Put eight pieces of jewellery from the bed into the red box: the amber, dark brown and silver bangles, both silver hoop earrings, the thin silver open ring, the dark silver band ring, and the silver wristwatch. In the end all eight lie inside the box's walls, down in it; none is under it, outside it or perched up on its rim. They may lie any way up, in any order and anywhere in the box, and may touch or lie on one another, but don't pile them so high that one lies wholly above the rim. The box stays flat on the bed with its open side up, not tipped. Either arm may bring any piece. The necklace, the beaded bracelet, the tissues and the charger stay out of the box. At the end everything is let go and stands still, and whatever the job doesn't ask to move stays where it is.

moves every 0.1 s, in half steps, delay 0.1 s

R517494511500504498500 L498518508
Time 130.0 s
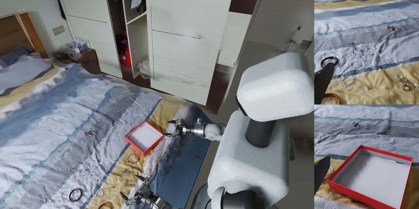C544 R510725427408525529530502595101e666701370 L463722339422525558559499581101e582697228

R535486522498506498500 L495538518
R566484544495526490500e535464488 L494576534487506487480
R587486559491544481500e532462470 L492602544477512475480
R582492546491540485500 L487600551470516468460
R572504542493534490500 L485604551464518464460
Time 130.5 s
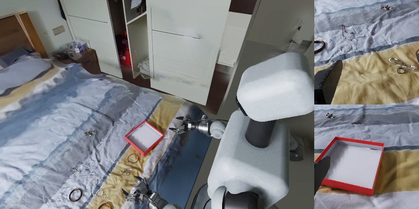C544 R524723437418535546550502587101e671695367 L462739345430542558564500577079e573703232

R554514535494520492500e524474509 L483594561466520464460
R535510522498506498500e536468542 L479594565466520466460e275492510
R517506511 L476574567477514477471e266460494
R510508505 L475574551477512487484e313458516
R504502502e511490527 L484552541486506495495
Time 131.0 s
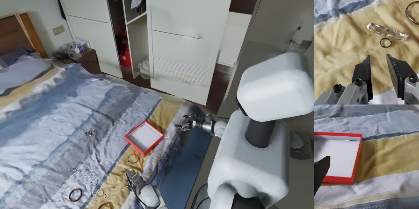C544 R534725443426539554560503580101e675690367 L459762361455573551574498568017e535706238

Re512490535 L488530531
R500504498 L497516516e475494511
L500506504e480488497
L496502498
hold
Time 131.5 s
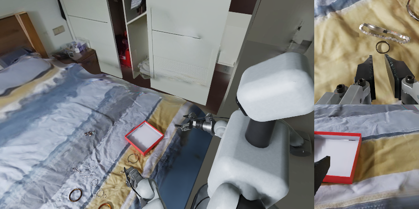C544 R535725443426540554560502580101e677688370 L457768366457576549575500566014e523704243

hold
L496502504
L492504508
L494502508e468482498
L495504510e460476498
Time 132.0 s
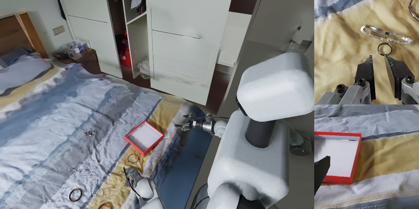C544 R535725443426540554560503580101e677688370 L456768367457576549575500567014e521704243

L490504507
L492504506
L494504508e470482502
L493506512e462478504
L490504503
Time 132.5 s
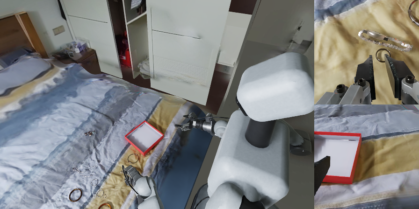C544 R535725443426540554560503580101e677688371 L455769369457576549575499567014e514700244

L492508502
L494512504
L496508506e472480503
L500510506e468476500
L496512498
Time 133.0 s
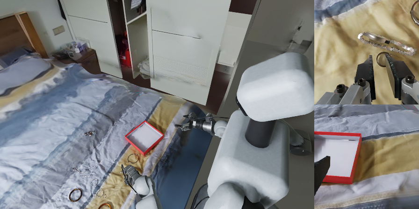C544 R535725443426540554560503580101e677688371 L453770371457576549575499567014e509698245

L500516496
L500514498
L500510500e482486501
L502512500e480482501
L500500500500500500500
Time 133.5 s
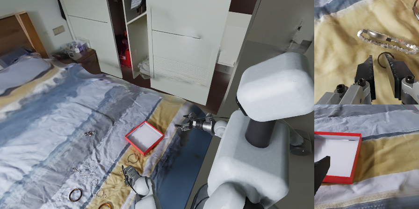C544 R535725443426540554560503580101e677688371 L453773371457576549575499566014e506695246

L500500500
hold
hold
L500502500500500500486
L500504500500500500486
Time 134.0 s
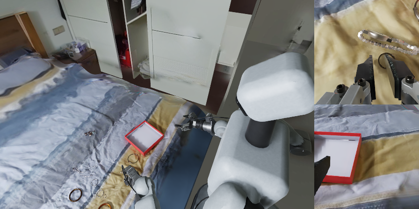C544 R535725443426540554560503580101e677688371 L453773371457576549575499567011e505694246

L500504500500500500493
hold
L502496500e484484499
L502488500e480480497
L500458498
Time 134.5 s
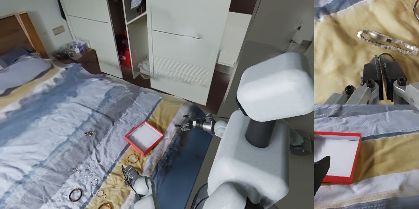C544 R535725443426540554560503580101e677688371 L453773371457576549574499567003e504693246

L500430502
L498444506
L496472508
L500496502
hold
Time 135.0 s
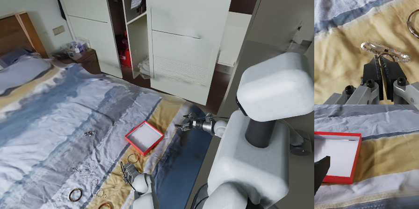C544 R535725443426540554560503580101e677688371 L453764371457576549575499567003e501690245

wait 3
L507490520
L514486539
L532476582502510500498
L540474606500516500498e464508576
L544480622500522502498e453500590
L543488624500526502498
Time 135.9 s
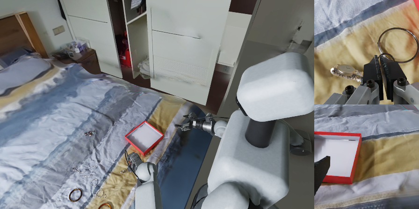C544 R535725443426540554560503580101e677688371 L460759388461576552579499561003e497693256

L545498625500530500498
L543502626500530502498
L538520618498526502498e464478608
L540538616498524500498e470474613
L525556585498516502498
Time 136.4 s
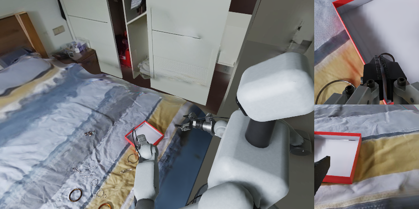C544 R535725443426540554560503580101e677688371 L472760420475575561592499539003e490692281

L517568561498508502498
L510564533
L507548518e500492538
L502528506e493488520
L498510500
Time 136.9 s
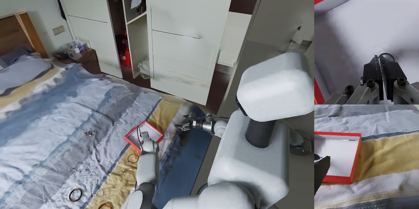C544 R535725443426540554560503580101e677688371 L477772433478575562594499534003e490691296

hold
hold
hold
L500504500500500500514
L500504500500500500512
L498484496500500500509
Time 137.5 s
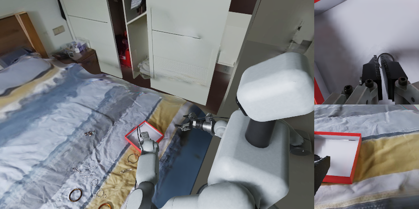C544 R535725443426540554560503580101e677688371 L476772433478575562594500534008e489690296

L498464492e476472491
L487442477500498500500e467462474
L478436465500496502500
L467452434500488500500
L461464412498480498500
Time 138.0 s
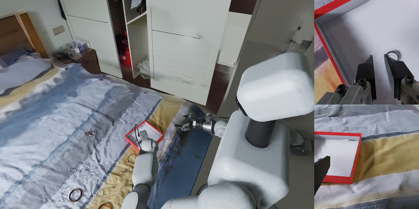C544 R535725443426540554560503580101e677688371 L473763426476576560593500537013e484685290

L454484393496470498500e492484417
L456490393498466496500e498486422
L456496389498466496500
L452498387496462496500
L454498389496460496500
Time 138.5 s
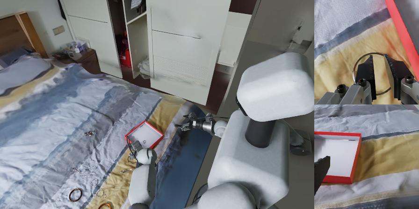C544 R535725443426540554560503580101e677688371 L459760399461579548578500563013e484682271

L454496391498458496500
L452498389498460496500
L452498389496462496500
L450500389496464496500
L450504391498466496500
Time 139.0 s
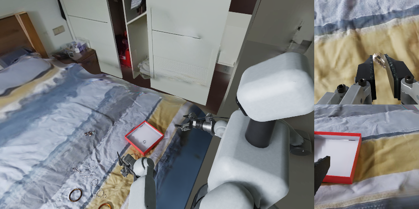C544 R535725443426540554560503580101e677688371 L446760370450582529550500586013e488682257

L450518391498470498500e529502445
L452526395498476498500e531504448
L461534408498486498500
L462532424
L475526447
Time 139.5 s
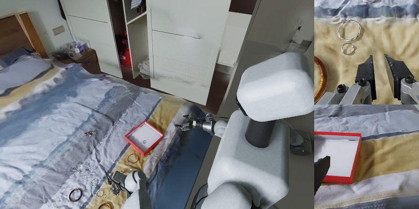C544 R535725443426540554560503580101e677688371 L435765346447583518533500595013e493681245

L482520461
L493512482
L497506490
L498502496
L498500496
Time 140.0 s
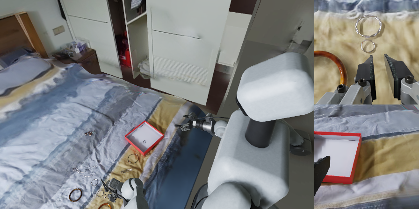C544 R535725443426540554560503580101e677688371 L432768340447583518532500595013e495679241

L500500496
hold
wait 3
L494500502
L488502503
L488500503
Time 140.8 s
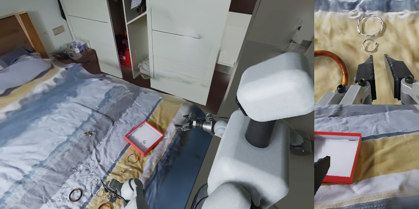C544 R535725443426540554560503580101e677688371 L431769339447583517532500595013e495679241

L488500507
L485500509
L488498507
L488498505
L486500507
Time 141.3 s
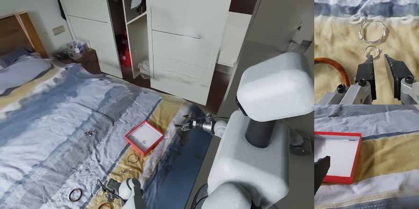C544 R535725443426540554560503580101e677688371 L429769340447583517532501595013e494679242

L488500507
L490504507
L490508507
L492506504
L496506502
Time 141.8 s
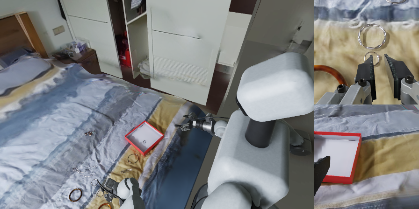C544 R535725443426540554560503580101e677688371 L426770341447583517532500595013e494680244

L498510504
L500512504
L502512502
L502512502
L502512502
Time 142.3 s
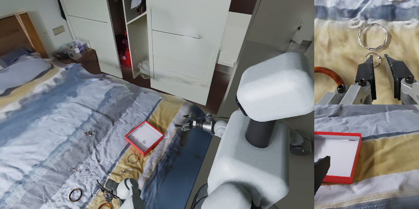C544 R535725443426540554560503580101e677688371 L426772341447583517532500595013e494680244

L500510502
L500510502
L502512502
L500500500
L500500500500500500500
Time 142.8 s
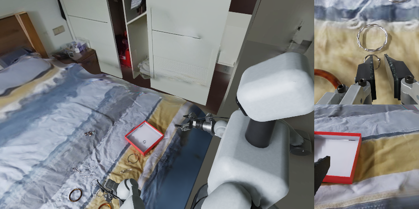C544 R535725443426540554560503580101e677688371 L425773342446582518532500595014e494681245

hold
hold
L502504500500500500486
L502506500500500500486
L500504500500500500493
hold
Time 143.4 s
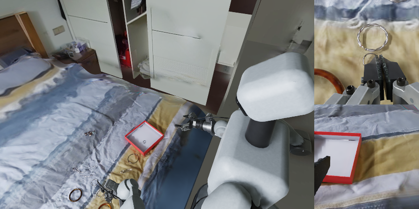C544 R535725443426540554560503580101e677688371 L425773341446582518532500595002e494681245

L500494500
L500488500
L500458500
L498428502
L494442508
L496474508
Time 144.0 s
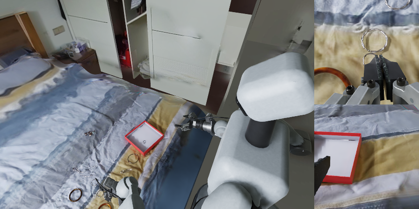C544 R535725443426540554560503580101e677688371 L426766341446583517532501595002e493679243

hold
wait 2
L509488517
L516480533
L536466576502506500499
L551460599502510500499
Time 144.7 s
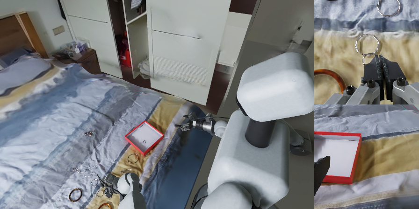C544 R535725443426540554560503580101e677688371 L428762345446583517532501595002e492679245

L562464617502518500499
L566474620502522500499
L566486622502526500499e492532570
L566494622500530500499e494530574
L564500620500530498499
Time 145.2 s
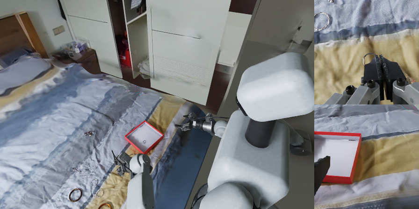C544 R535725443426540554560503580101e677688371 L444756374450583527549501587002e489685261

L562500617500530500499
L562498617500530500499
L564500618500530500499
L560500615500526500499e481484591
L560502615500524500499e481476595
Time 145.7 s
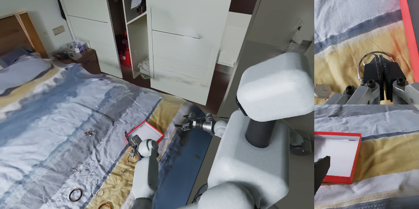C544 R535725443426540554560503580101e677688371 L461756404460583539570500571002e487688281

L552518607500522502499
L549540597498518502499
L533566562498510502499
L518576539e511500553
L505570510e504496532
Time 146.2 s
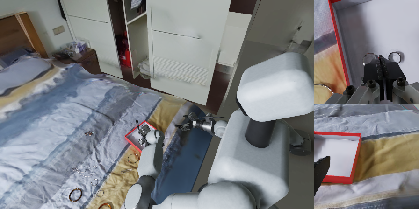C544 R535725443426540554560503580101e677688371 L474764427466582546580500560002e487687301

L500548504
L494520502
L500508502
hold
hold
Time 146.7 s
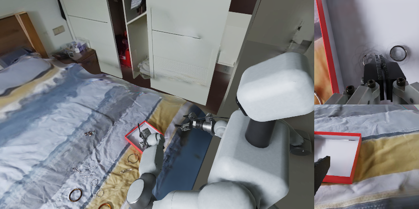C544 R535725443426540554560503580101e677688371 L474772428466583544580501560002e488687305

hold
hold
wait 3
L500502500500500500514
L500502500500500500513
L496482496500500500510
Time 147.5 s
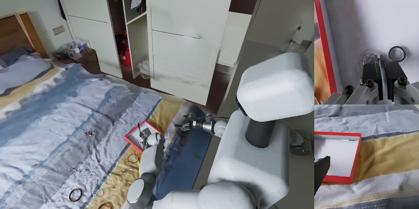C544 R535725443426540554560503580101e677688371 L474773428466583545580501560008e488687304

L494460494e478472493
L477440481e467460478
L464434468500498502500
L443452439500492500500
L430464426502490500500
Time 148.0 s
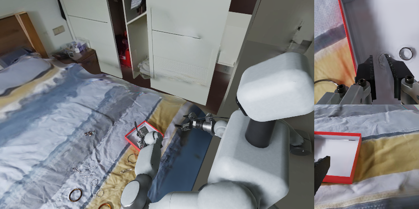C544 R535725443426540554560503580101e677688371 L469763422466583544579501561014e483681299

L417482409500486500500
L419488410500486500500
L417492409500484500500e486472427
L415492407500482500500e490472429
L415494407500482500500
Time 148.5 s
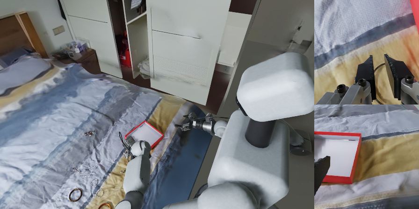C544 R535725443426540554560503580101e677688371 L449760400460583539571501571014e479676280

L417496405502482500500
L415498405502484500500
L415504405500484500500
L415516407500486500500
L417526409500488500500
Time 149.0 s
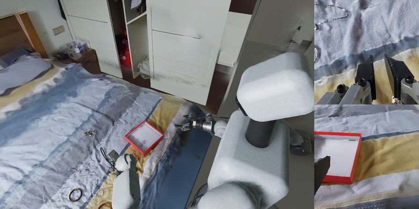C544 R535725443426540554560503580101e677688371 L428761377456583534560500580014e479671265

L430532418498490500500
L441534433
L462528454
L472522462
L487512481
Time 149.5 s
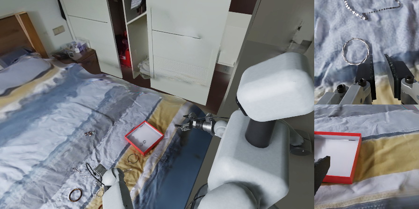C544 R535725443426540554560503580101e677688371 L414767362454583531556500583014e481670258

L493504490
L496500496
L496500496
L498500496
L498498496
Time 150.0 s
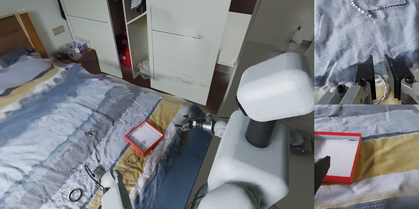C544 R535725443426540554560503580101e677688371 L413769360454583531556500583014e481670258

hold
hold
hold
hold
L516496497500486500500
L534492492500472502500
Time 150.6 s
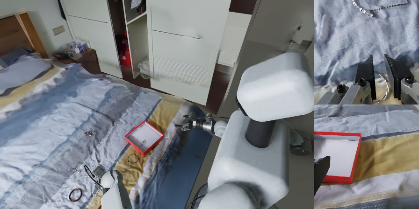C544 R535725443426540554560503580101e677688371 L413768359453583529554501584014e481670258

L552496499502456500500
L558504501502446498500
L556510509502460498500
L546514504502476498500
L524510499502488498500
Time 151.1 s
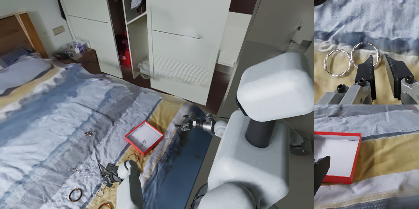C544 R535725443426540554560503580101e677688371 L423768356445583510519501598014e483678262

L510504505e508514500
L502498504
L502500504
L502500504
L502500504
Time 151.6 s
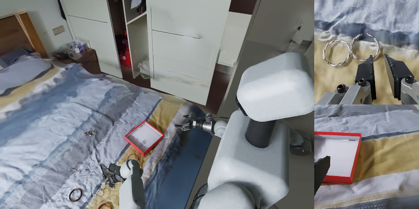C544 R535725443426540554560503580101e677688371 L425769356445583509516500599014e485680263

hold
hold
hold
L494502500
L488502499
L488500501
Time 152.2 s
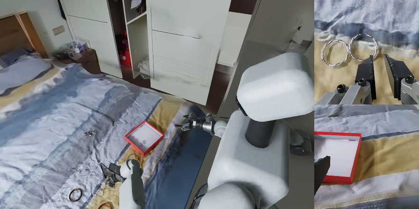C544 R535725443426540554560503580101e677688371 L424770356445583509516500599014e485680263

L486500503
L484500505
L486500501
L486502503
L488506503
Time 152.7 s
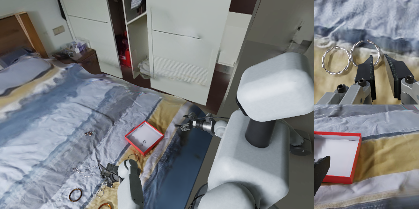C544 R535725443426540554560503580101e677688371 L421770357445583508516501599014e484680264

L490506501
L494508500
L496510502
L498512500
L500512500
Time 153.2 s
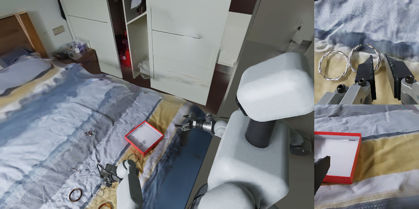C544 R535725443426540554560503580101e677688371 L420772357445583509516500599014e484681265

L500510500
L502510500
L500510498
L500512500
L500500500
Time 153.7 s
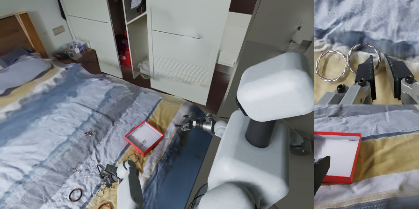C544 R535725443426540554560503580101e677688371 L419773357445583509516500599014e485682266

L500500500
hold
hold
L500504500500500500486
L500506500500500500486
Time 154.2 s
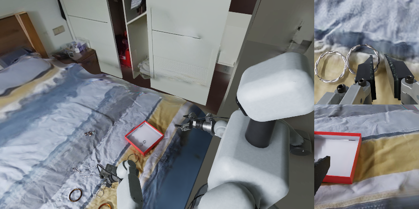C544 R535725443426540554560503580101e677688371 L419773358445583509516500599010e484681266

L500504500500500500493
hold
L500494500
L500486500
L500456500
L498430500
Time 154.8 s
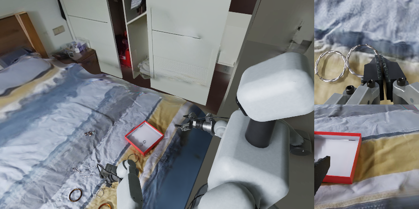C544 R535725443426540554560503580101e677688371 L420772357445583508516501599002e484681266

L496446504
L498478506
hold
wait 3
L509490511
L521482523
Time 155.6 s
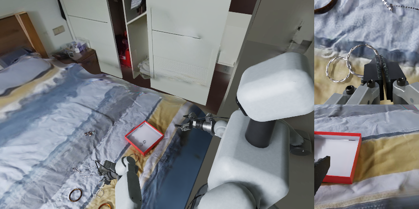C544 R535725443426540554560503580101e677688371 L420764358445583508516501599002e483678265

L543470558502508502499
L558462581502514502499
L571468596502528500499
L577474600502538500499
L579484600502544500499e505514526
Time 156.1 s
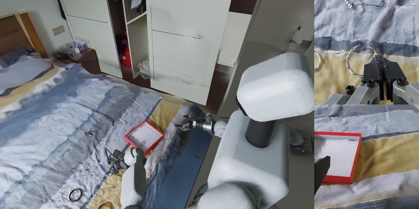C544 R535725443426540554560503580101e677688371 L432758373446583516529501596002e482679271

L581492604500548500499e505518528
L583500601500548498499
L581498600502550500499
L577496596502552500499
L577498596500550500499
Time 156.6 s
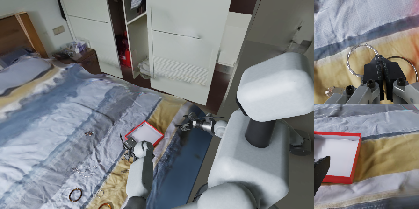C544 R535725443426540554560503580101e677688371 L453756399459583538568500574002e481680279

L571500594498546502499
L573504596500544502499
L564524586500534502499e490472576
L556546573498528502499e496476580
L534562546498516502499
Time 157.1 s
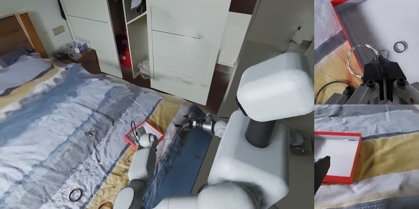C544 R535725443426540554560503580101e677688371 L473759423476583551590500543002e479676293

L513570525
L504560508
L504544502e505502520
L500520502e499492514
L498508502
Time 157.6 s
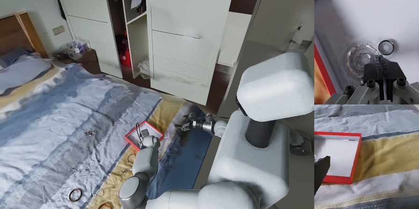C544 R535725443426540554560503580101e677688371 L477772427478583551592500539002e481678302

L498498504
hold
hold
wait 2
L500502502500502500514
L500502502500502500512
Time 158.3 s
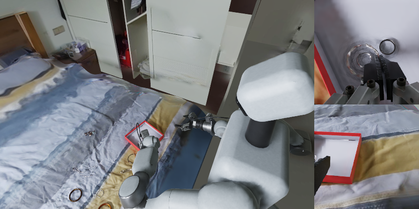C544 R535725443426540554560503580101e677688371 L477772428478583551592501539003e481676303

L496480496500500500509
L496458492
L483442475500496500500e475460473
L474436461500494500500e472454460
L454452429500484502500
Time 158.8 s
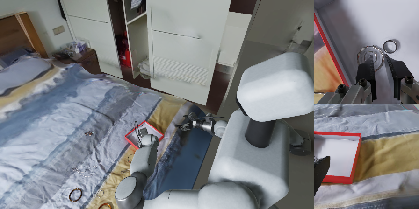C544 R535725443426540554560503580101e677688371 L474764424477583550591500541013e478673298

L443470407502476502500
L440488393502468500500
L440498391500464498500
L442500391500460498500
L438498391500458498500
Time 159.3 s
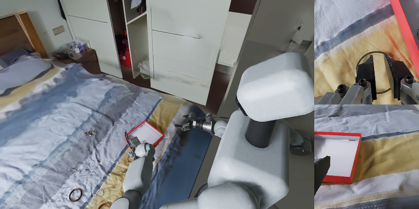C544 R535725443426540554560503580101e677688371 L457759399463583542577502564013e476669279

L440500391502458498500
L436500390502458500500e524520431
L438506391500460498500e528522433
L438508393500462498500
L436516392500468500500
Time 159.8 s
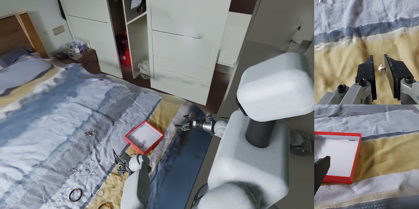C544 R535725443426540554560503580101e677688371 L440760371450583526547501588013e480672262

L436528394500472500500
L445538409500484498500
L454538425500494498500e524508455
L467530444e520510469
L480526461
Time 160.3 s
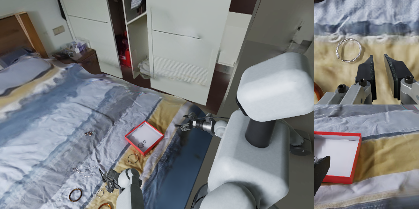C544 R535725443426540554560503580101e677688371 L427766349447583518533500594013e485672251

L489512483
L495506490
L500502496
L500502496
hold
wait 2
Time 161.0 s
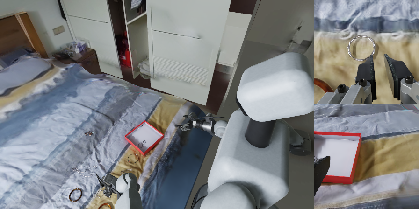C544 R535725443426540554560503580101e677688371 L425769346447583518532500595013e486672249

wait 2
L494502502
L488502503
L486502503
L486500507
L486500507
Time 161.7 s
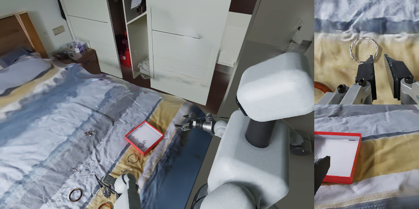C544 R535725443426540554560503580101e677688371 L423770346448583518532500595013e486672250

L486500507
L486504507
L488506507
L490506505
L494508504
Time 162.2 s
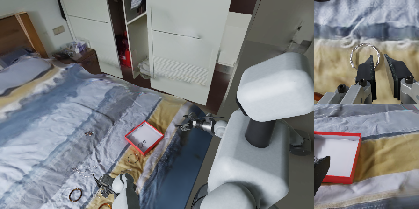C544 R535725443426540554560503580101e677688371 L420771346447583518532500595013e485673251

L498510502
L502512502
L502512502
L502510504
L500510502
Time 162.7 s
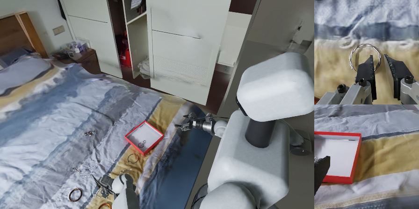C544 R535725443426540554560503580101e677688371 L420773346447583518532500595013e485674252

L502510502
L502512502
L504514500
L500500500
L500500500500500500500
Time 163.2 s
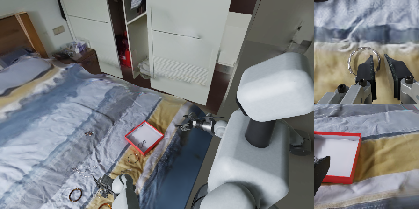C544 R535725443426540554560503580101e677688371 L419773347447583518532500595013e485674253

hold
hold
L500504500500500500487
L500506500500500500487
L502504500500500500494
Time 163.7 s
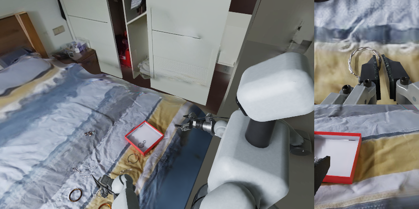C544 R535725443426540554560503580101e677688371 L418774347447582518532500595005e485674253

hold
L502496500
L502488500
L502458500
L498428502
L496444508
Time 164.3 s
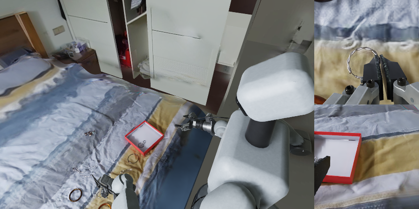C544 R535725443426540554560503580101e677688371 L419770346447583517532501595003e485673251

L497476510
hold
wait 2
L509490517
L516480531
L534466568502506500498
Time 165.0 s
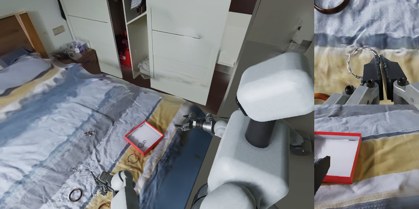C544 R535725443426540554560503580101e677688371 L420764348447583517532501595003e484671251

L545460589502512500498
L558464607504524502498
L560470611506534504498e496520534
L566484612504540502498e498522532
L568494612504542500498
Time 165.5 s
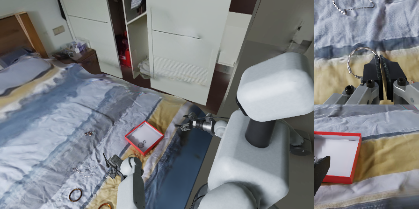C544 R535725443426540554560503580101e677688371 L433756371450581529550500587003e482673260

L566496612506546502498
L560500607504548504498
L558502605504550504498
L558500605504550504498
L555502601502548504498
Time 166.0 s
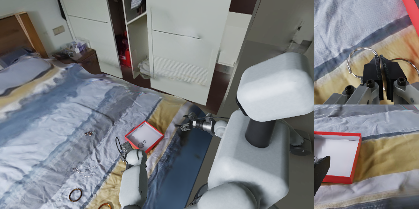C544 R535725443426540554560503580101e677688371 L451756400466579552582498557003e479674271

L556500605504546504498
L552510605504542504498
L553522603502538504498
L547540595502532504498
L543554588502526504498
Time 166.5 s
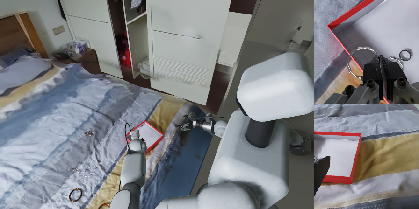C544 R535725443426540554560503580101e677688371 L468758427488576564598499520003e477672290

L531562564498512502498
L523562549
L514548533
L511536521
L502518508
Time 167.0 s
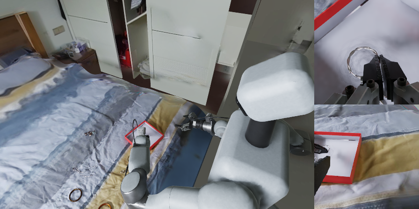C544 R535725443426540554560503580101e677688371 L475770441492576565599500511003e482677307

L500506502
hold
hold
L500502502500500500514
L500504502500500500512
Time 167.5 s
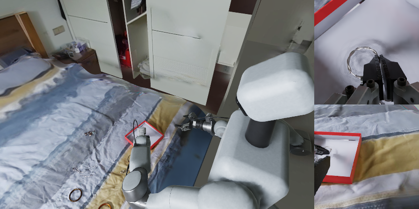C544 R535725443426540554560503580101e677688371 L476772442492576565599500512004e483678308

L496486494500500500509
L495468486
L478448459
L467438438498500500500
L455450411494500502500
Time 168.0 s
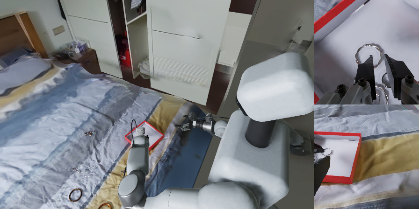C544 R535725443426540554560503580101e677688371 L473766436493577564599500512014e480674302

L453458405494500502500
L453482397490500499500
L454498393490500497500
L455518399492500500500
L455534401492500500500
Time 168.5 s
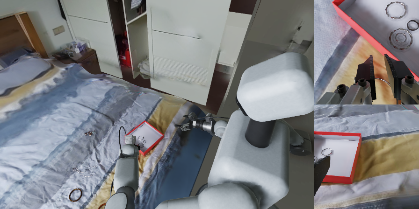C544 R535725443426540554560503580101e677688371 L460761411492581558599501512014e474665283

L468540420494500500500
L467538436
L478530457e499490486
L484526465e498490492
L489512481
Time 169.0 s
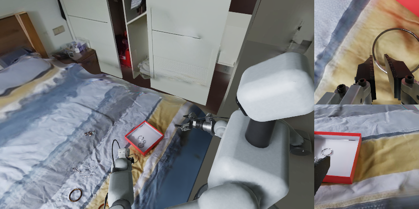C544 R535725443426540554560503580101e677688371 L454769395492583556599501512014e474663274

L492504492
L496500498
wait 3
L496502504
L495504510
L499504514498502498500
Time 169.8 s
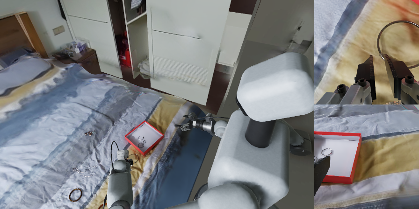C544 R535725443426540554560503580101e677688371 L452770393492583555599501512014e474662274

L503506516
L497506514
L499506512
L503510510
L505514510
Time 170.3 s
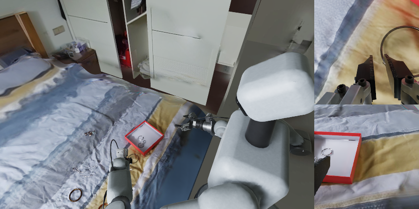C544 R535725443426540554560503580101e677688371 L451771396493583555599501512014e474663277

L506512508
L504510506
L504510504e497496510
L506512502e497496510
L504514498
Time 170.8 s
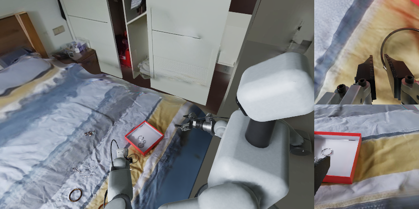C544 R535725443426540554560503580101e677688371 L451773398493583556599500512014e474664279

L500500500
L500500500500500500500
hold
L504504500
L502504498500500500486
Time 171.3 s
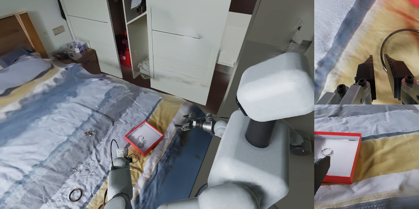C544 R535725443426540554560503580101e677688371 L451773398493583556599501511014e474663280

L502506498500500500486
L502504500500500500493
hold
L500496500
L500488498
L500458500
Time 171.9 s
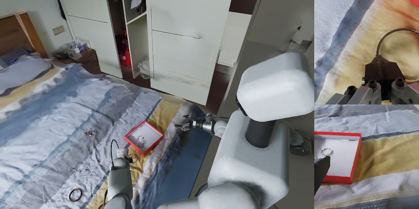C544 R535725443426540554560503580101e677688371 L451773398493583556599501511000e474663280

L500430504
L499444510
L502474508
L504496502
hold
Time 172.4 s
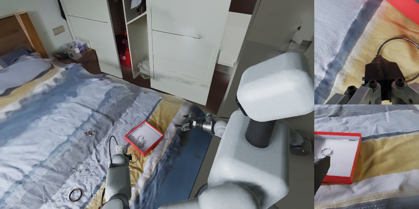C544 R535725443426540554560503580101e677688371 L451764398493583556599501511000e473659277

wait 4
L500504500500500500516
L500510500500500500516
L500512500500500500513
L500516498
L500518498
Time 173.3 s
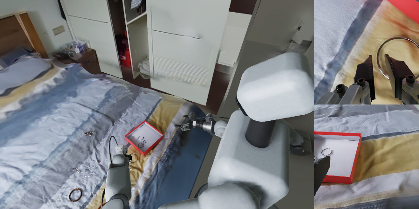C544 R535725443426540554560503580101e677688371 L451765398493583556599501512015e473659277

L502516498
L502516498
L502518500e497498512
L502516498e497496512
L500514498
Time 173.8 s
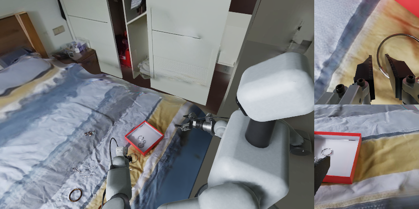C544 R535725443426540554560503580101e677688371 L451769398493583556599500512015e473660278

L496514502
L498514502
L500516500
L500518502
L502516502
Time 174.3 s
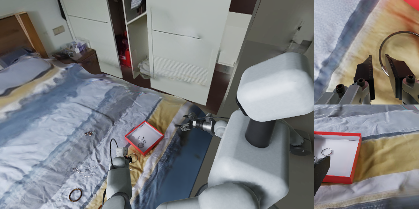C544 R535725443426540554560503580101e677688371 L450771398493583556599501512015e473661280

L504514500
L502512498
L502512498
L502512498
L502512500
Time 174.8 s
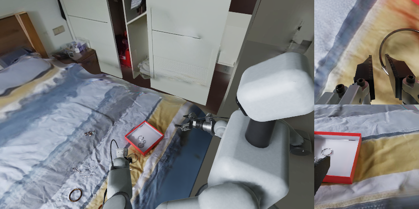C544 R535725443426540554560503580101e677688371 L450773398493583556599501512015e473662281

L504514500
L502514500
L500500500
L500500500
hold
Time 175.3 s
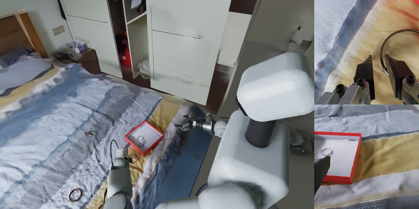C544 R535725443426540554560503580101e677688371 L450774399493582556599501512015e473663282

hold
L502504500502500500484
L502506500502500500484
L500506498500500500492
L498504498
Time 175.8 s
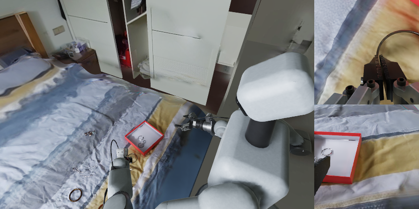C544 R535725443426540554560503580101e677688371 L450774399493582557599501512002e473663282

L498496498
L498488498
L500458498
L498432500
L498446506
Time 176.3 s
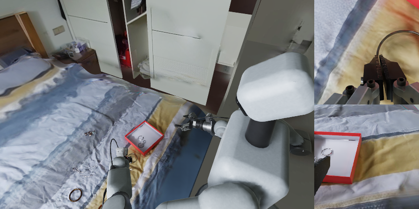C544 R535725443426540554560503580101e677688371 L450770398493583555599500512002e473661280

L500478506
hold
hold
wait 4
L515492517
L528484532
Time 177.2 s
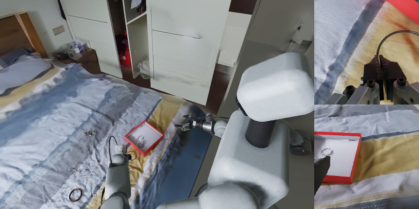C544 R535725443426540554560503580101e677688371 L450765399492582556599501512002e472658279

L559472567500498500498
L577464592502496500498
L598472609502496498498
L598488607500492498498
L597514605500492498498
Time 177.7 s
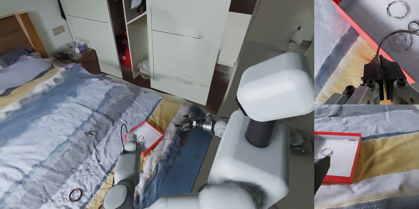C544 R535725443426540554560503580101e677688371 L465760417489583555598501518002e474662291

L593536601502492498498
L570554578500492498498
L555558563e536534578
L528544542e527516558
L517534525
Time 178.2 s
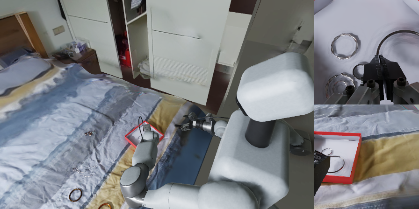C544 R535725443426540554560503580101e677688371 L485770438487583555597499523002e481672311

L503518510
L502506504
hold
hold
hold
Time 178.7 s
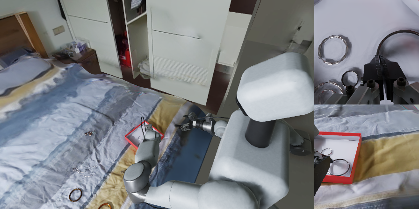C544 R535725443426540554560503580101e677688371 L486773440487583555597500523002e483674315

hold
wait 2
L500502502500500500514
L500502500500500500514
L494482494500500500511
L489462485
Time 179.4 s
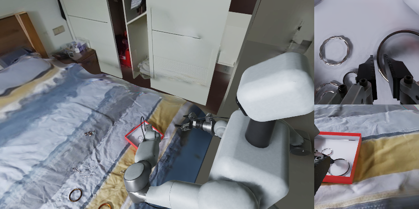C544 R535725443426540554560503580101e677688371 L486773440487583554597500523013e483673314

L458440464502496502500
L437430443502492502500
L418446422502484502500
L414460417504480500500e471466414
L413480409504476500500e481476415
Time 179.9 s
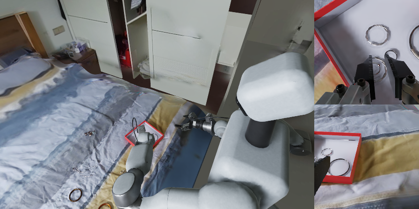C544 R535725443426540554560503580101e677688371 L472761426481582554595501531015e476667299

L405488407504472504500
L411496405504468502500
L413498407504466502500
L411498409504466502505
L411498407506466502505
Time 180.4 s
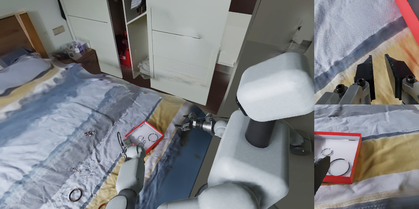C544 R535725443426540554560503580101e677688371 L447759402465580549583502556016e474664279

L407498405506464502500e516518433
L409500405504464502500e519522439
L409498407504466502500
L405498405504466502500
L399500400504468502500
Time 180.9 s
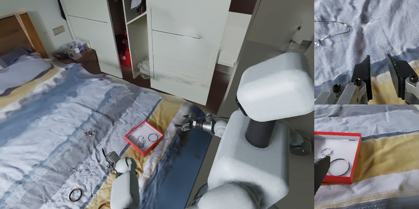C544 R535725443426540554560503580101e677688371 L424759378450577539562501578020e478667265

L401502403504472502500
L401510403502476502500e518514465
L405520405502480502500e520520471
L420528416502488500500
L430528424500494500500
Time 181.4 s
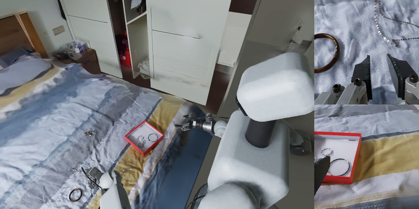C544 R535725443426540554560503580101e677688371 L401762356442576530546500589020e481668257

L449520447
L464518460
L485512481
L495506490
hold
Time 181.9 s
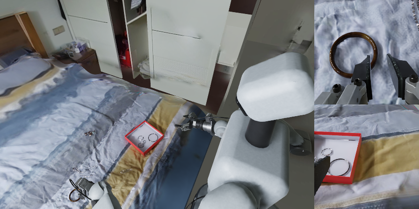C544 R535725443426540554560503580101e677688371 L391766346441575529544500590020e481669255

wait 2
L494504502
L490506503
L490506503
L490506503
L488508503
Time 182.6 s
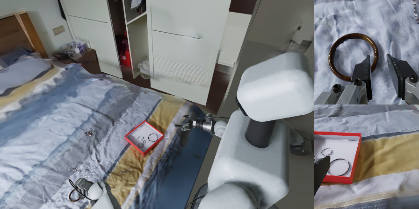C544 R535725443426540554560503580101e677688371 L390767347441576529544500590020e481669257

L490508503
L490508503
L492510504
L494510502
L494512502
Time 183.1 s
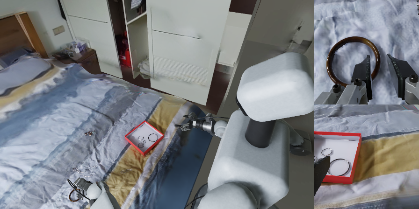C544 R535725443426540554560503580101e677688371 L387769347441576529544500590020e481670260

L494514502
L496514502
L498512500
L500508500
L500508502
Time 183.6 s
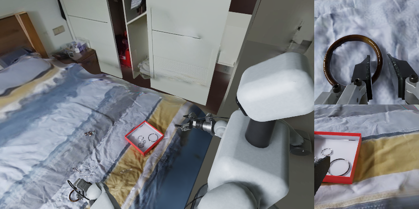C544 R535725443426540554560503580101e677688371 L386772348441576529544500590020e480672262

L500508502
L500500500
L500500500
hold
hold
L500500500500500500480
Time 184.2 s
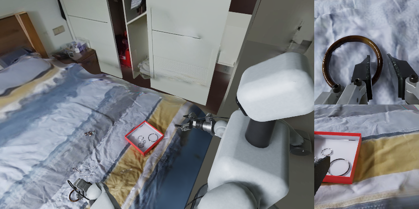C544 R535725443426540554560503580101e677688371 L386772348441575529544500590020e480672262

L500500500500500500480
L500500500500500500489
L500500500500500500492
L500500500500500500492
L500500500500500500492
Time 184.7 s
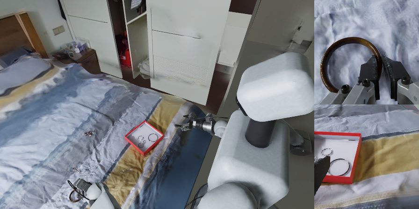C544 R535725443426540554560503580101e677688371 L386773348441575529544500590008e480672262

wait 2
L500492500
L500484500
L498454500
L498428502
L496442506
L498474508
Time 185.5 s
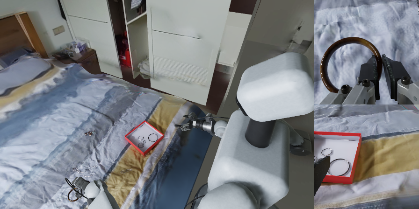C544 R535725443426540554560503580101e677688371 L386765347441576528544501590008e480669259

hold
hold
hold
L513490515
L526482529
L551472563502504500492
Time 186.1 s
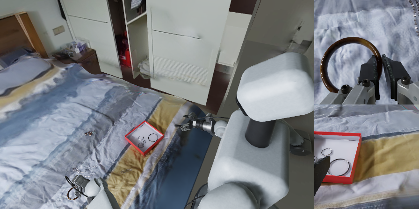C544 R535725443426540554560503580101e677688371 L387763349441576528543501590008e480668259

L568464586502508500492
L586468609502520500492
L592474613502526500492e501518518
L593488605502530500492e503522520
L594496607502532498492
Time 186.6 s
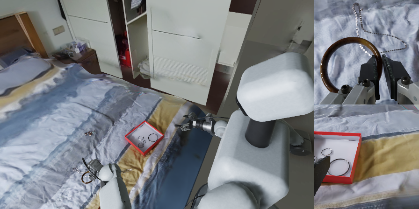C544 R535725443426540554560503580101e677688371 L406756370445575536555501583008e479669262

L593500605500536500492
L592498607502538500492
L591498603500538500492
L589498601500540500492
L589496603500540500492
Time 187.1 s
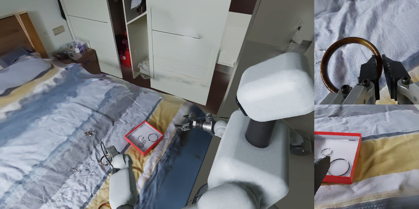C544 R535725443426540554560503580101e677688371 L429756396460576552579500561008e478671271

L585498597500538502492
L585498599500536502492
L585500599500536500492
L583500599500532500492
L579500596498528502492
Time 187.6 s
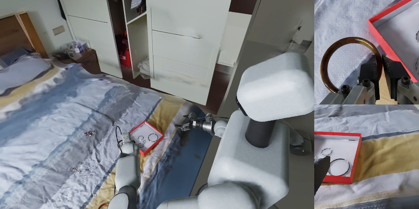C544 R535725443426540554560503580101e677688371 L453756421480575563595500531008e476670287

L577518592500524502492
L572534586500518502492
L547562555498508500492
L530576534
L507568510
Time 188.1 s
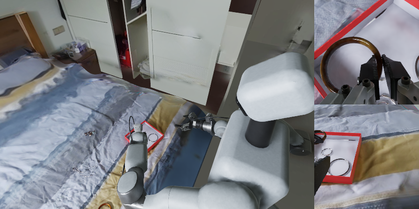C544 R535725443426540554560503580101e677688371 L470764442490575565599500515008e480673306

L502550502
L496522502
L498510500
hold
L504500502
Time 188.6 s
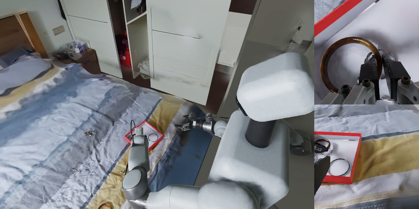C544 R535725443426540554560503580101e677688371 L470772442489576564599500516008e483677310

L504500502
L504500502
L504500502
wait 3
L500500500500500500514
L500502500500500500514
L498480496500500500512
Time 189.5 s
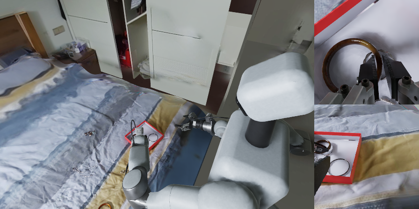C544 R535725443426540554560503580101e677688371 L471772442489576565599500516014e483677309

L497460490
L486440471
L480434455502498500500
L472450420502488500500
L469466396502482500500
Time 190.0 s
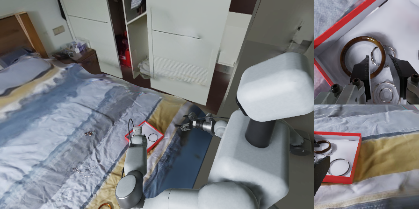C544 R535725443426540554560503580101e677688371 L468762434488576564598501518022e479673299

L470486378500478498500
L471494376500474498500
L473496376500470498500
L473498376500466498500
L470498378502464498500
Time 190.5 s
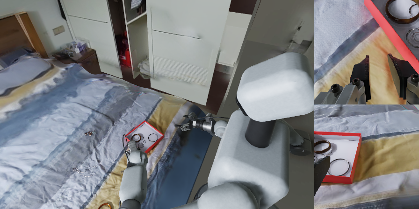C544 R535725443426540554560503580101e677688371 L458759403472576559591501541022e478672272

L470498378502464498500
L469498374500464500500
L469498376500464500500e541506412
L469498376500464498500e545504416
L467500374502462498500
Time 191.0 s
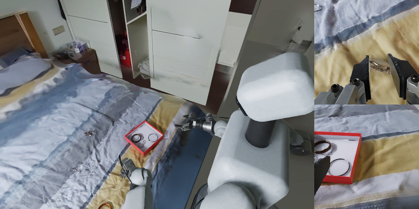C544 R535725443426540554560503580101e677688371 L448759372454576547572501569022e486671249

L465498374502464500500
L467500374500466498500
L465500374498470498500
L463498374500472500500e541474436
L463506372500478502500e545472438
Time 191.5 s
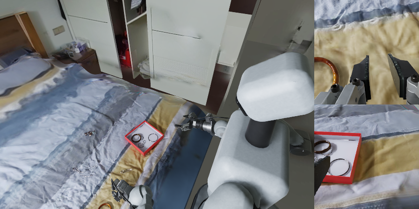C544 R535725443426540554560503580101e677688371 L439759340443576532548500588022e495666232

L465514374500482500500
L468518392498490500500
L469518406
L478514431
L483514447
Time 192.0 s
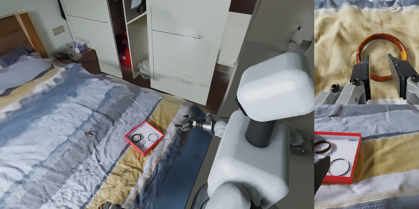C544 R535725443426540554560503580101e677688371 L432763314440575527540499592022e503658221

L491508476
L495504486
L498500494
L498500494
L498500496
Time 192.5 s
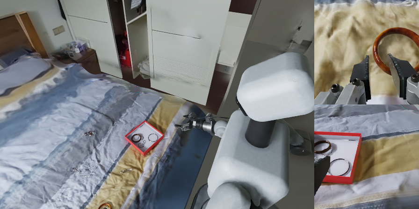C544 R535725443426540554560503580101e677688371 L430764310440575526539500592022e504657219

hold
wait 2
L494502500
L490504503
L490504505
L489504509
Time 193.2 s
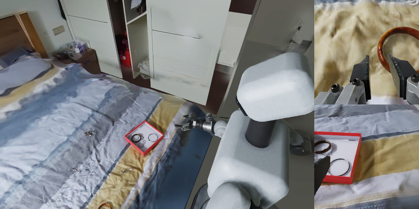C544 R535725443426540554560503580101e677688371 L429765309440576525539501592022e504657219

L488506507
L490504507
L492504508
L489508509
L491506510
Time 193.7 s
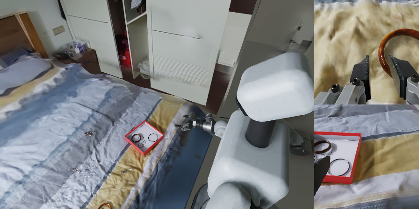C544 R535725443426540554560503580101e677688371 L427767310440576525539500592022e503658220

L494506508
L494510508
L494508508
L496510506
L498514506
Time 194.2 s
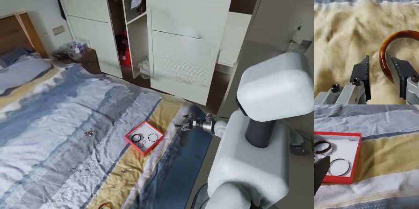C544 R535725443426540554560503580101e677688371 L425769310439575525539500592022e502660222

L500512506
L502510504
L500508504
L502510504
L502510504
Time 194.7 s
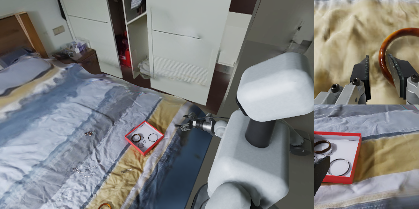C544 R535725443426540554560503580101e677688371 L425771311439575525539500592022e501662223

L504510504
L500500500
L500500500500500500500
hold
hold
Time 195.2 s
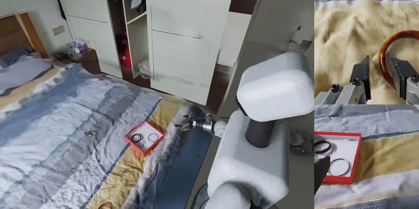C544 R535725443426540554560503580101e677688371 L424771311439575526539500592022e501662223

L500502500500500500478
L500502500500500500478
L502500502500500500488
L502500502500500500491
L502500502500500500491
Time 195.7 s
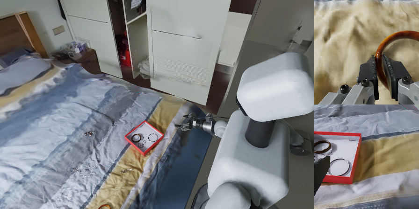C544 R535725443426540554560503580101e677688371 L424771311439575526539500592010e501662223

L502500502500500500491
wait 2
L502492502
L502484502
L498454500
L492428498
L490442503
L494474506
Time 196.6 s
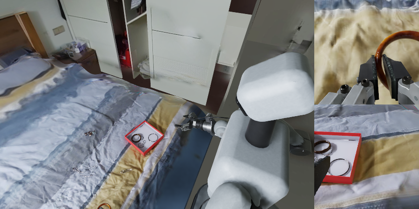C544 R535725443426540554560503580101e677688371 L425764311439575525539501592010e502658221

L498494500
L496496498
L496496498
L496496498
L496496500
L498498500
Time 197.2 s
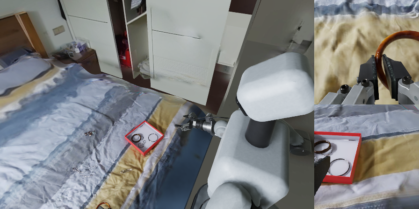C544 R535725443426540554560503580101e677688371 L424762311439575526539500592010e503657220

hold
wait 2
L507496518
L516492537
L534488580502504500491
L544488605502508500491
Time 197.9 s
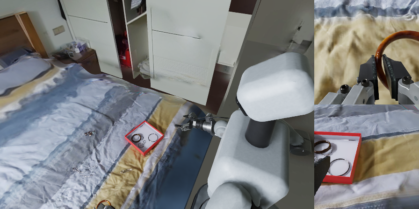C544 R535725443426540554560503580101e677688371 L426761315438575525538501592010e501659222

L554488623502518498491
L554490623500526498491
L554494623500530500491e486548541
L556500623500532500491e488550543
L558502623502536498491
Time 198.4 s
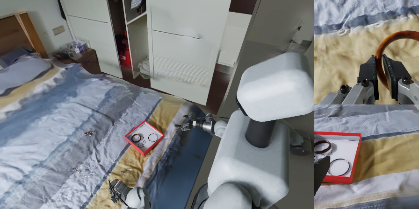C544 R535725443426540554560503580101e677688371 L439759345445575536556501583010e496669232

L554502621502538500491
L548502617500540500491
L554504617498542500491
L548500615500540502491
L550502619500542500491
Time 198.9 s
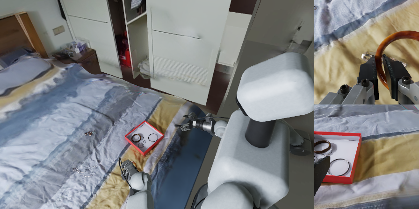C544 R535725443426540554560503580101e677688371 L454758376462575554582501557010e490676247

L548504617498542500491
L544502617498540500491
L546502615498536500491
L544502615500534502491
L546504617500532502491
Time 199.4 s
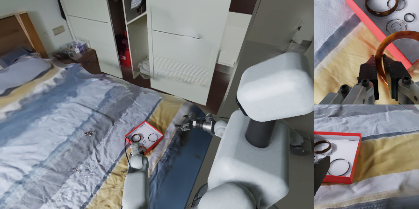C544 R535725443426540554560503580101e677688371 L468758406484575564597500524010e482678269

L546506615498530502491
L544514613498522502491
L540524608498516502491
L530546580498510500491e513504595
L515562553e518510573
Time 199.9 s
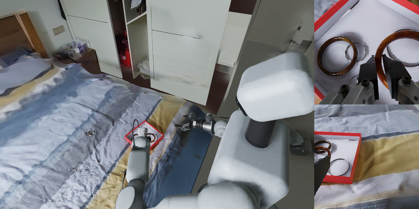C544 R535725443426540554560503580101e677688371 L481761435498575566600500502010e481679295

L501562518
L504550504
L500528498
L502512498
L502504502
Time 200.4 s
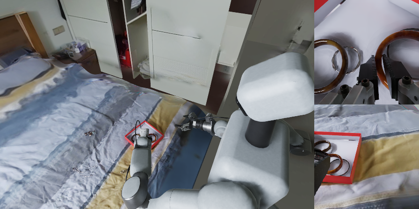C544 R535725443426540554560503580101e677688371 L482771439498576565600501502010e484681304

L504502502
L504502502
L504502500
hold
hold
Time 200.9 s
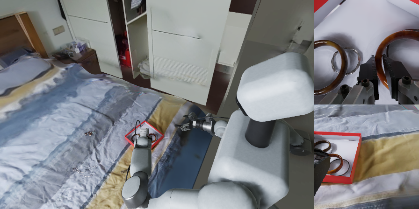C544 R535725443426540554560503580101e677688371 L482771440498576565600501502010e484681305

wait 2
L500502500500500500514
L500504500500500500514
L496484492500500500511
L491466479
L476448455500476500500
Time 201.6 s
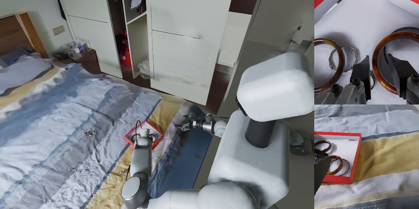C544 R535725443426540554560503580101e677688371 L483770438499576565600500502022e484681303

L467444434502454500500
L488458431502450498506e506524426
L493472436502448496506e515526449
L491480441502446498508
L489488439502444498505
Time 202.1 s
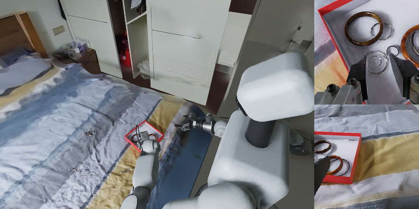C544 R535725443426540554560503580101e677688371 L473761422470576558590502544027e485685289

L491492443502444496507
L489494447502444496505
L489496447502442496507
L487502445502442496505
L485504443502444498508
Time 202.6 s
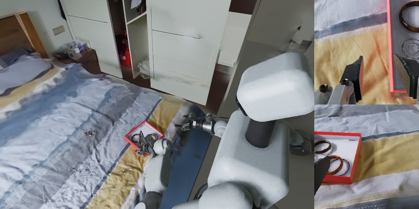C544 R535725443426540554560503580101e677688371 L468759406445576535555501584037e495698288

L481506439500442498505
L476512431498442498500
L472514426500442498500
L468518420500454498500
L484552389499456488500e647574488
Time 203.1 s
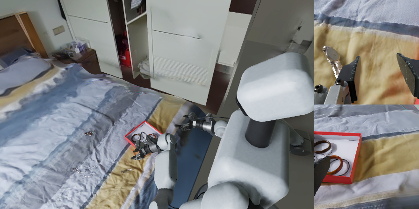C544 R535725443426540554560503580101e677688371 L461757393433573509512499599043e511710294

L485550407497476490500e550524469
L486518453500494498500
L489504479
L496500492
hold
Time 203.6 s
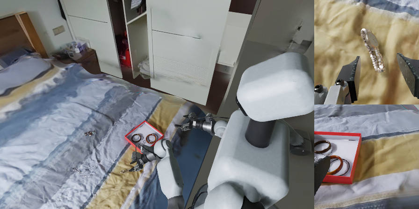C544 R535725443426540554560503580101e677688371 L458764378436577498497500600043e528719290

hold
L496500498
L496500498
hold
L494504496500498500500
L488506495500496500500
L488506497
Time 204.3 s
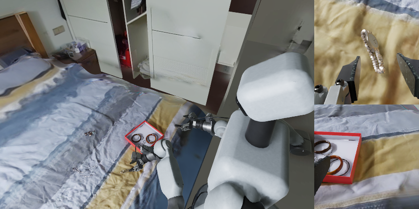C544 R535725443426540554560503580101e677688371 L457764378436577498496500600043e528719290

L488506499500496500500
L488506499500494500500
L490504499
L490504499500496500500
L488508499500494500500
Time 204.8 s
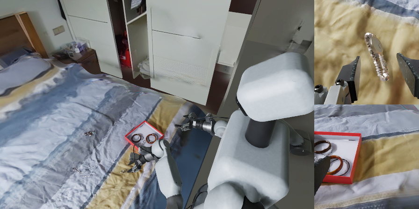C544 R535725443426540554560503580101e677688371 L455766377436577495492500600043e527718292

L490508501
L492508502e484494503
L492510500e482494499
L492508498
L496512500
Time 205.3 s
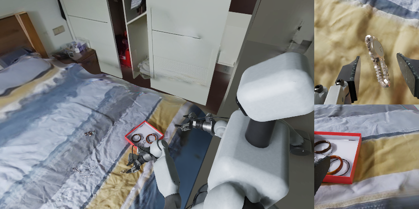C544 R535725443426540554560503580101e677688371 L453768377436577494490500599043e525718292

L498514502
L498512500
L500512500
L500514500
L502514500e488496499
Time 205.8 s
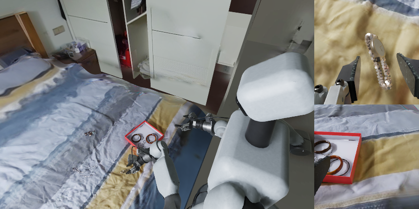C544 R535725443426540554560503580101e677688371 L452770377436577494490500599043e525717292

L502512500e488496499
L498508500
L498508498
L500510500
L500510500
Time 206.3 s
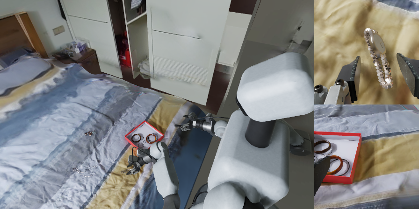C544 R535725443426540554560503580101e677688371 L452773377436577494490500599043e524717292

L500512498
L500500500
L500500500500500500500
hold
hold
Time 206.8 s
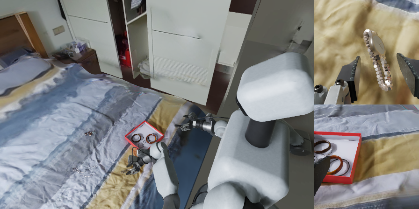C544 R535725443426540554560503580101e677688371 L452773377436576494490499599043e524717292

L500500500500500500460
L500498500500500500460
L500498500500500500469
L500498500500500500485
L500490500500500500485
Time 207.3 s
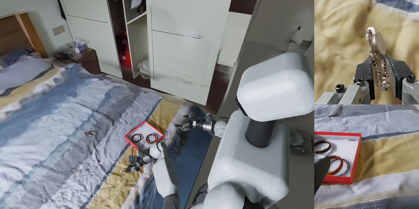C544 R535725443426540554560503580101e677688371 L452773377436576494490499599016e524717292

L500482500500500500485
L500456500
L498430500
L496446506
L502482506
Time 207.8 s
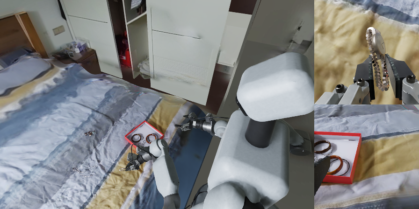C544 R535725443426540554560503580101e677688371 L452764377435576494490500600016e524717292

hold
hold
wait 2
L507494518
L516490537
L533490564500522498490
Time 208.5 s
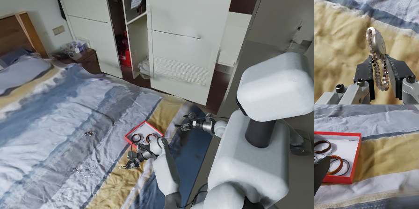C544 R535725443426540554560503580101e677688371 L453762379435576494490499599016e526718294

L540490576498542498490
L538488576500552500490
L532488572500556502490
L527492562500558502490
L527492560500558502490e414462453
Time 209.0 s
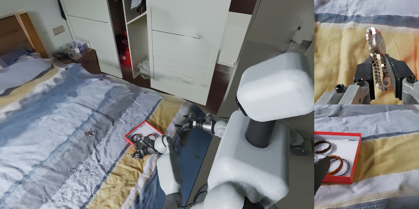C544 R535725443426540554560503580101e677688371 L462760398439577520531500595016e523716292

L525494555500556502490e402450459
L521494557498558504490
L525502559498558502490
L523508557498556502490e414434491
L521520557498556502490e411424507
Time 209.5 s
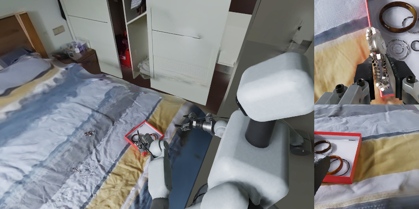C544 R535725443426540554560503580101e677688371 L471759415458577549575499566016e504706285

L521526561498556504490
L519534557496540504490
L517540555496526504490e467456560
L520532547498514502490e475466555
L505526526
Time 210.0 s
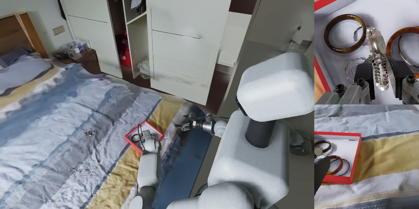C544 R535725443426540554560503580101e677688371 L479766431478576561594500534016e490693293

L499516512
L498508502
L496502498
hold
hold
L498502500500500500529
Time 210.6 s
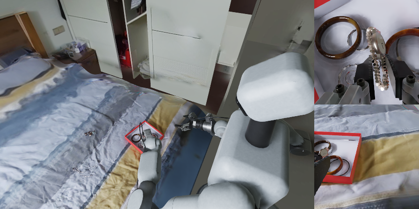C544 R535725443426540554560503580101e677688371 L480768433478577560594501533016e490691297

L498504500500500500529
L498504498500500500524
L500502498500500500507e490486503
L500478496e480474499
L496454494
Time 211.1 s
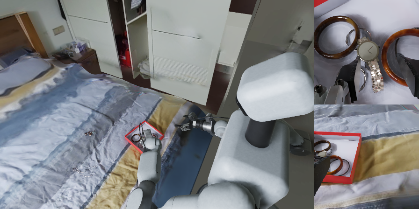C544 R535725443426540554560503580101e677688371 L480768433478577560594500533043e488690297

L504412492504500500516
L511386487506500500516
L511384485506502500522e462444470
L515398485506502500514e459438476
L514438471504502502508
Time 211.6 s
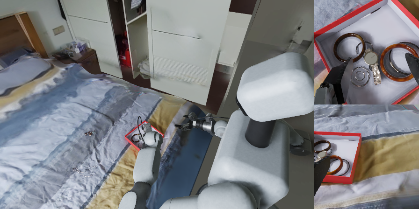C544 R535725443426540554560503580101e677688371 L480746429478576562594500534065e482682291

L522472461
L522498457e484468469
L524506463e481462477
L511504477
L507504490
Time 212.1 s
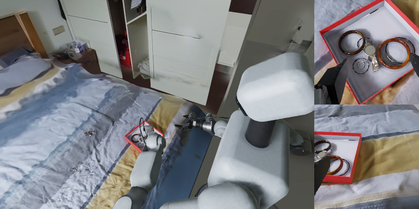C544 R535725443426540554560503580101e677688371 L484740421478574563594500533069e478674284

hold
hold
hold
hold
hold
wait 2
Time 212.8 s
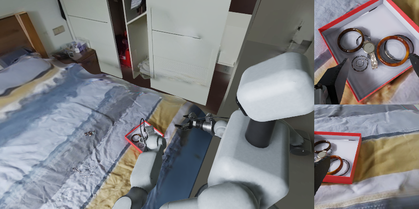C544 R535725443426540554560503580101e677688371 L485741420478575563594500533069e477673284

hold
hold
hold
hold
hold
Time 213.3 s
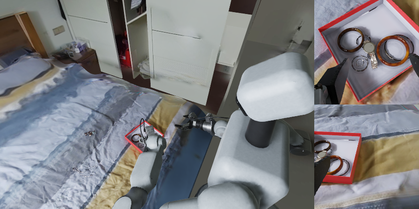C544 R535725443426540554560503580101e677688371 L485741420478575563594500533069e477673284

hold
hold
hold
hold
hold
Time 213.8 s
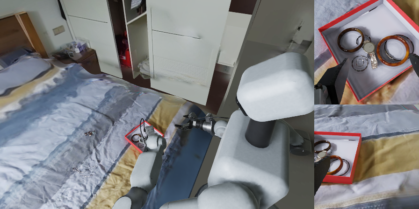C544 R535725443426540554560503580101e677688371 L485741420478575563594500533069e477673284

done
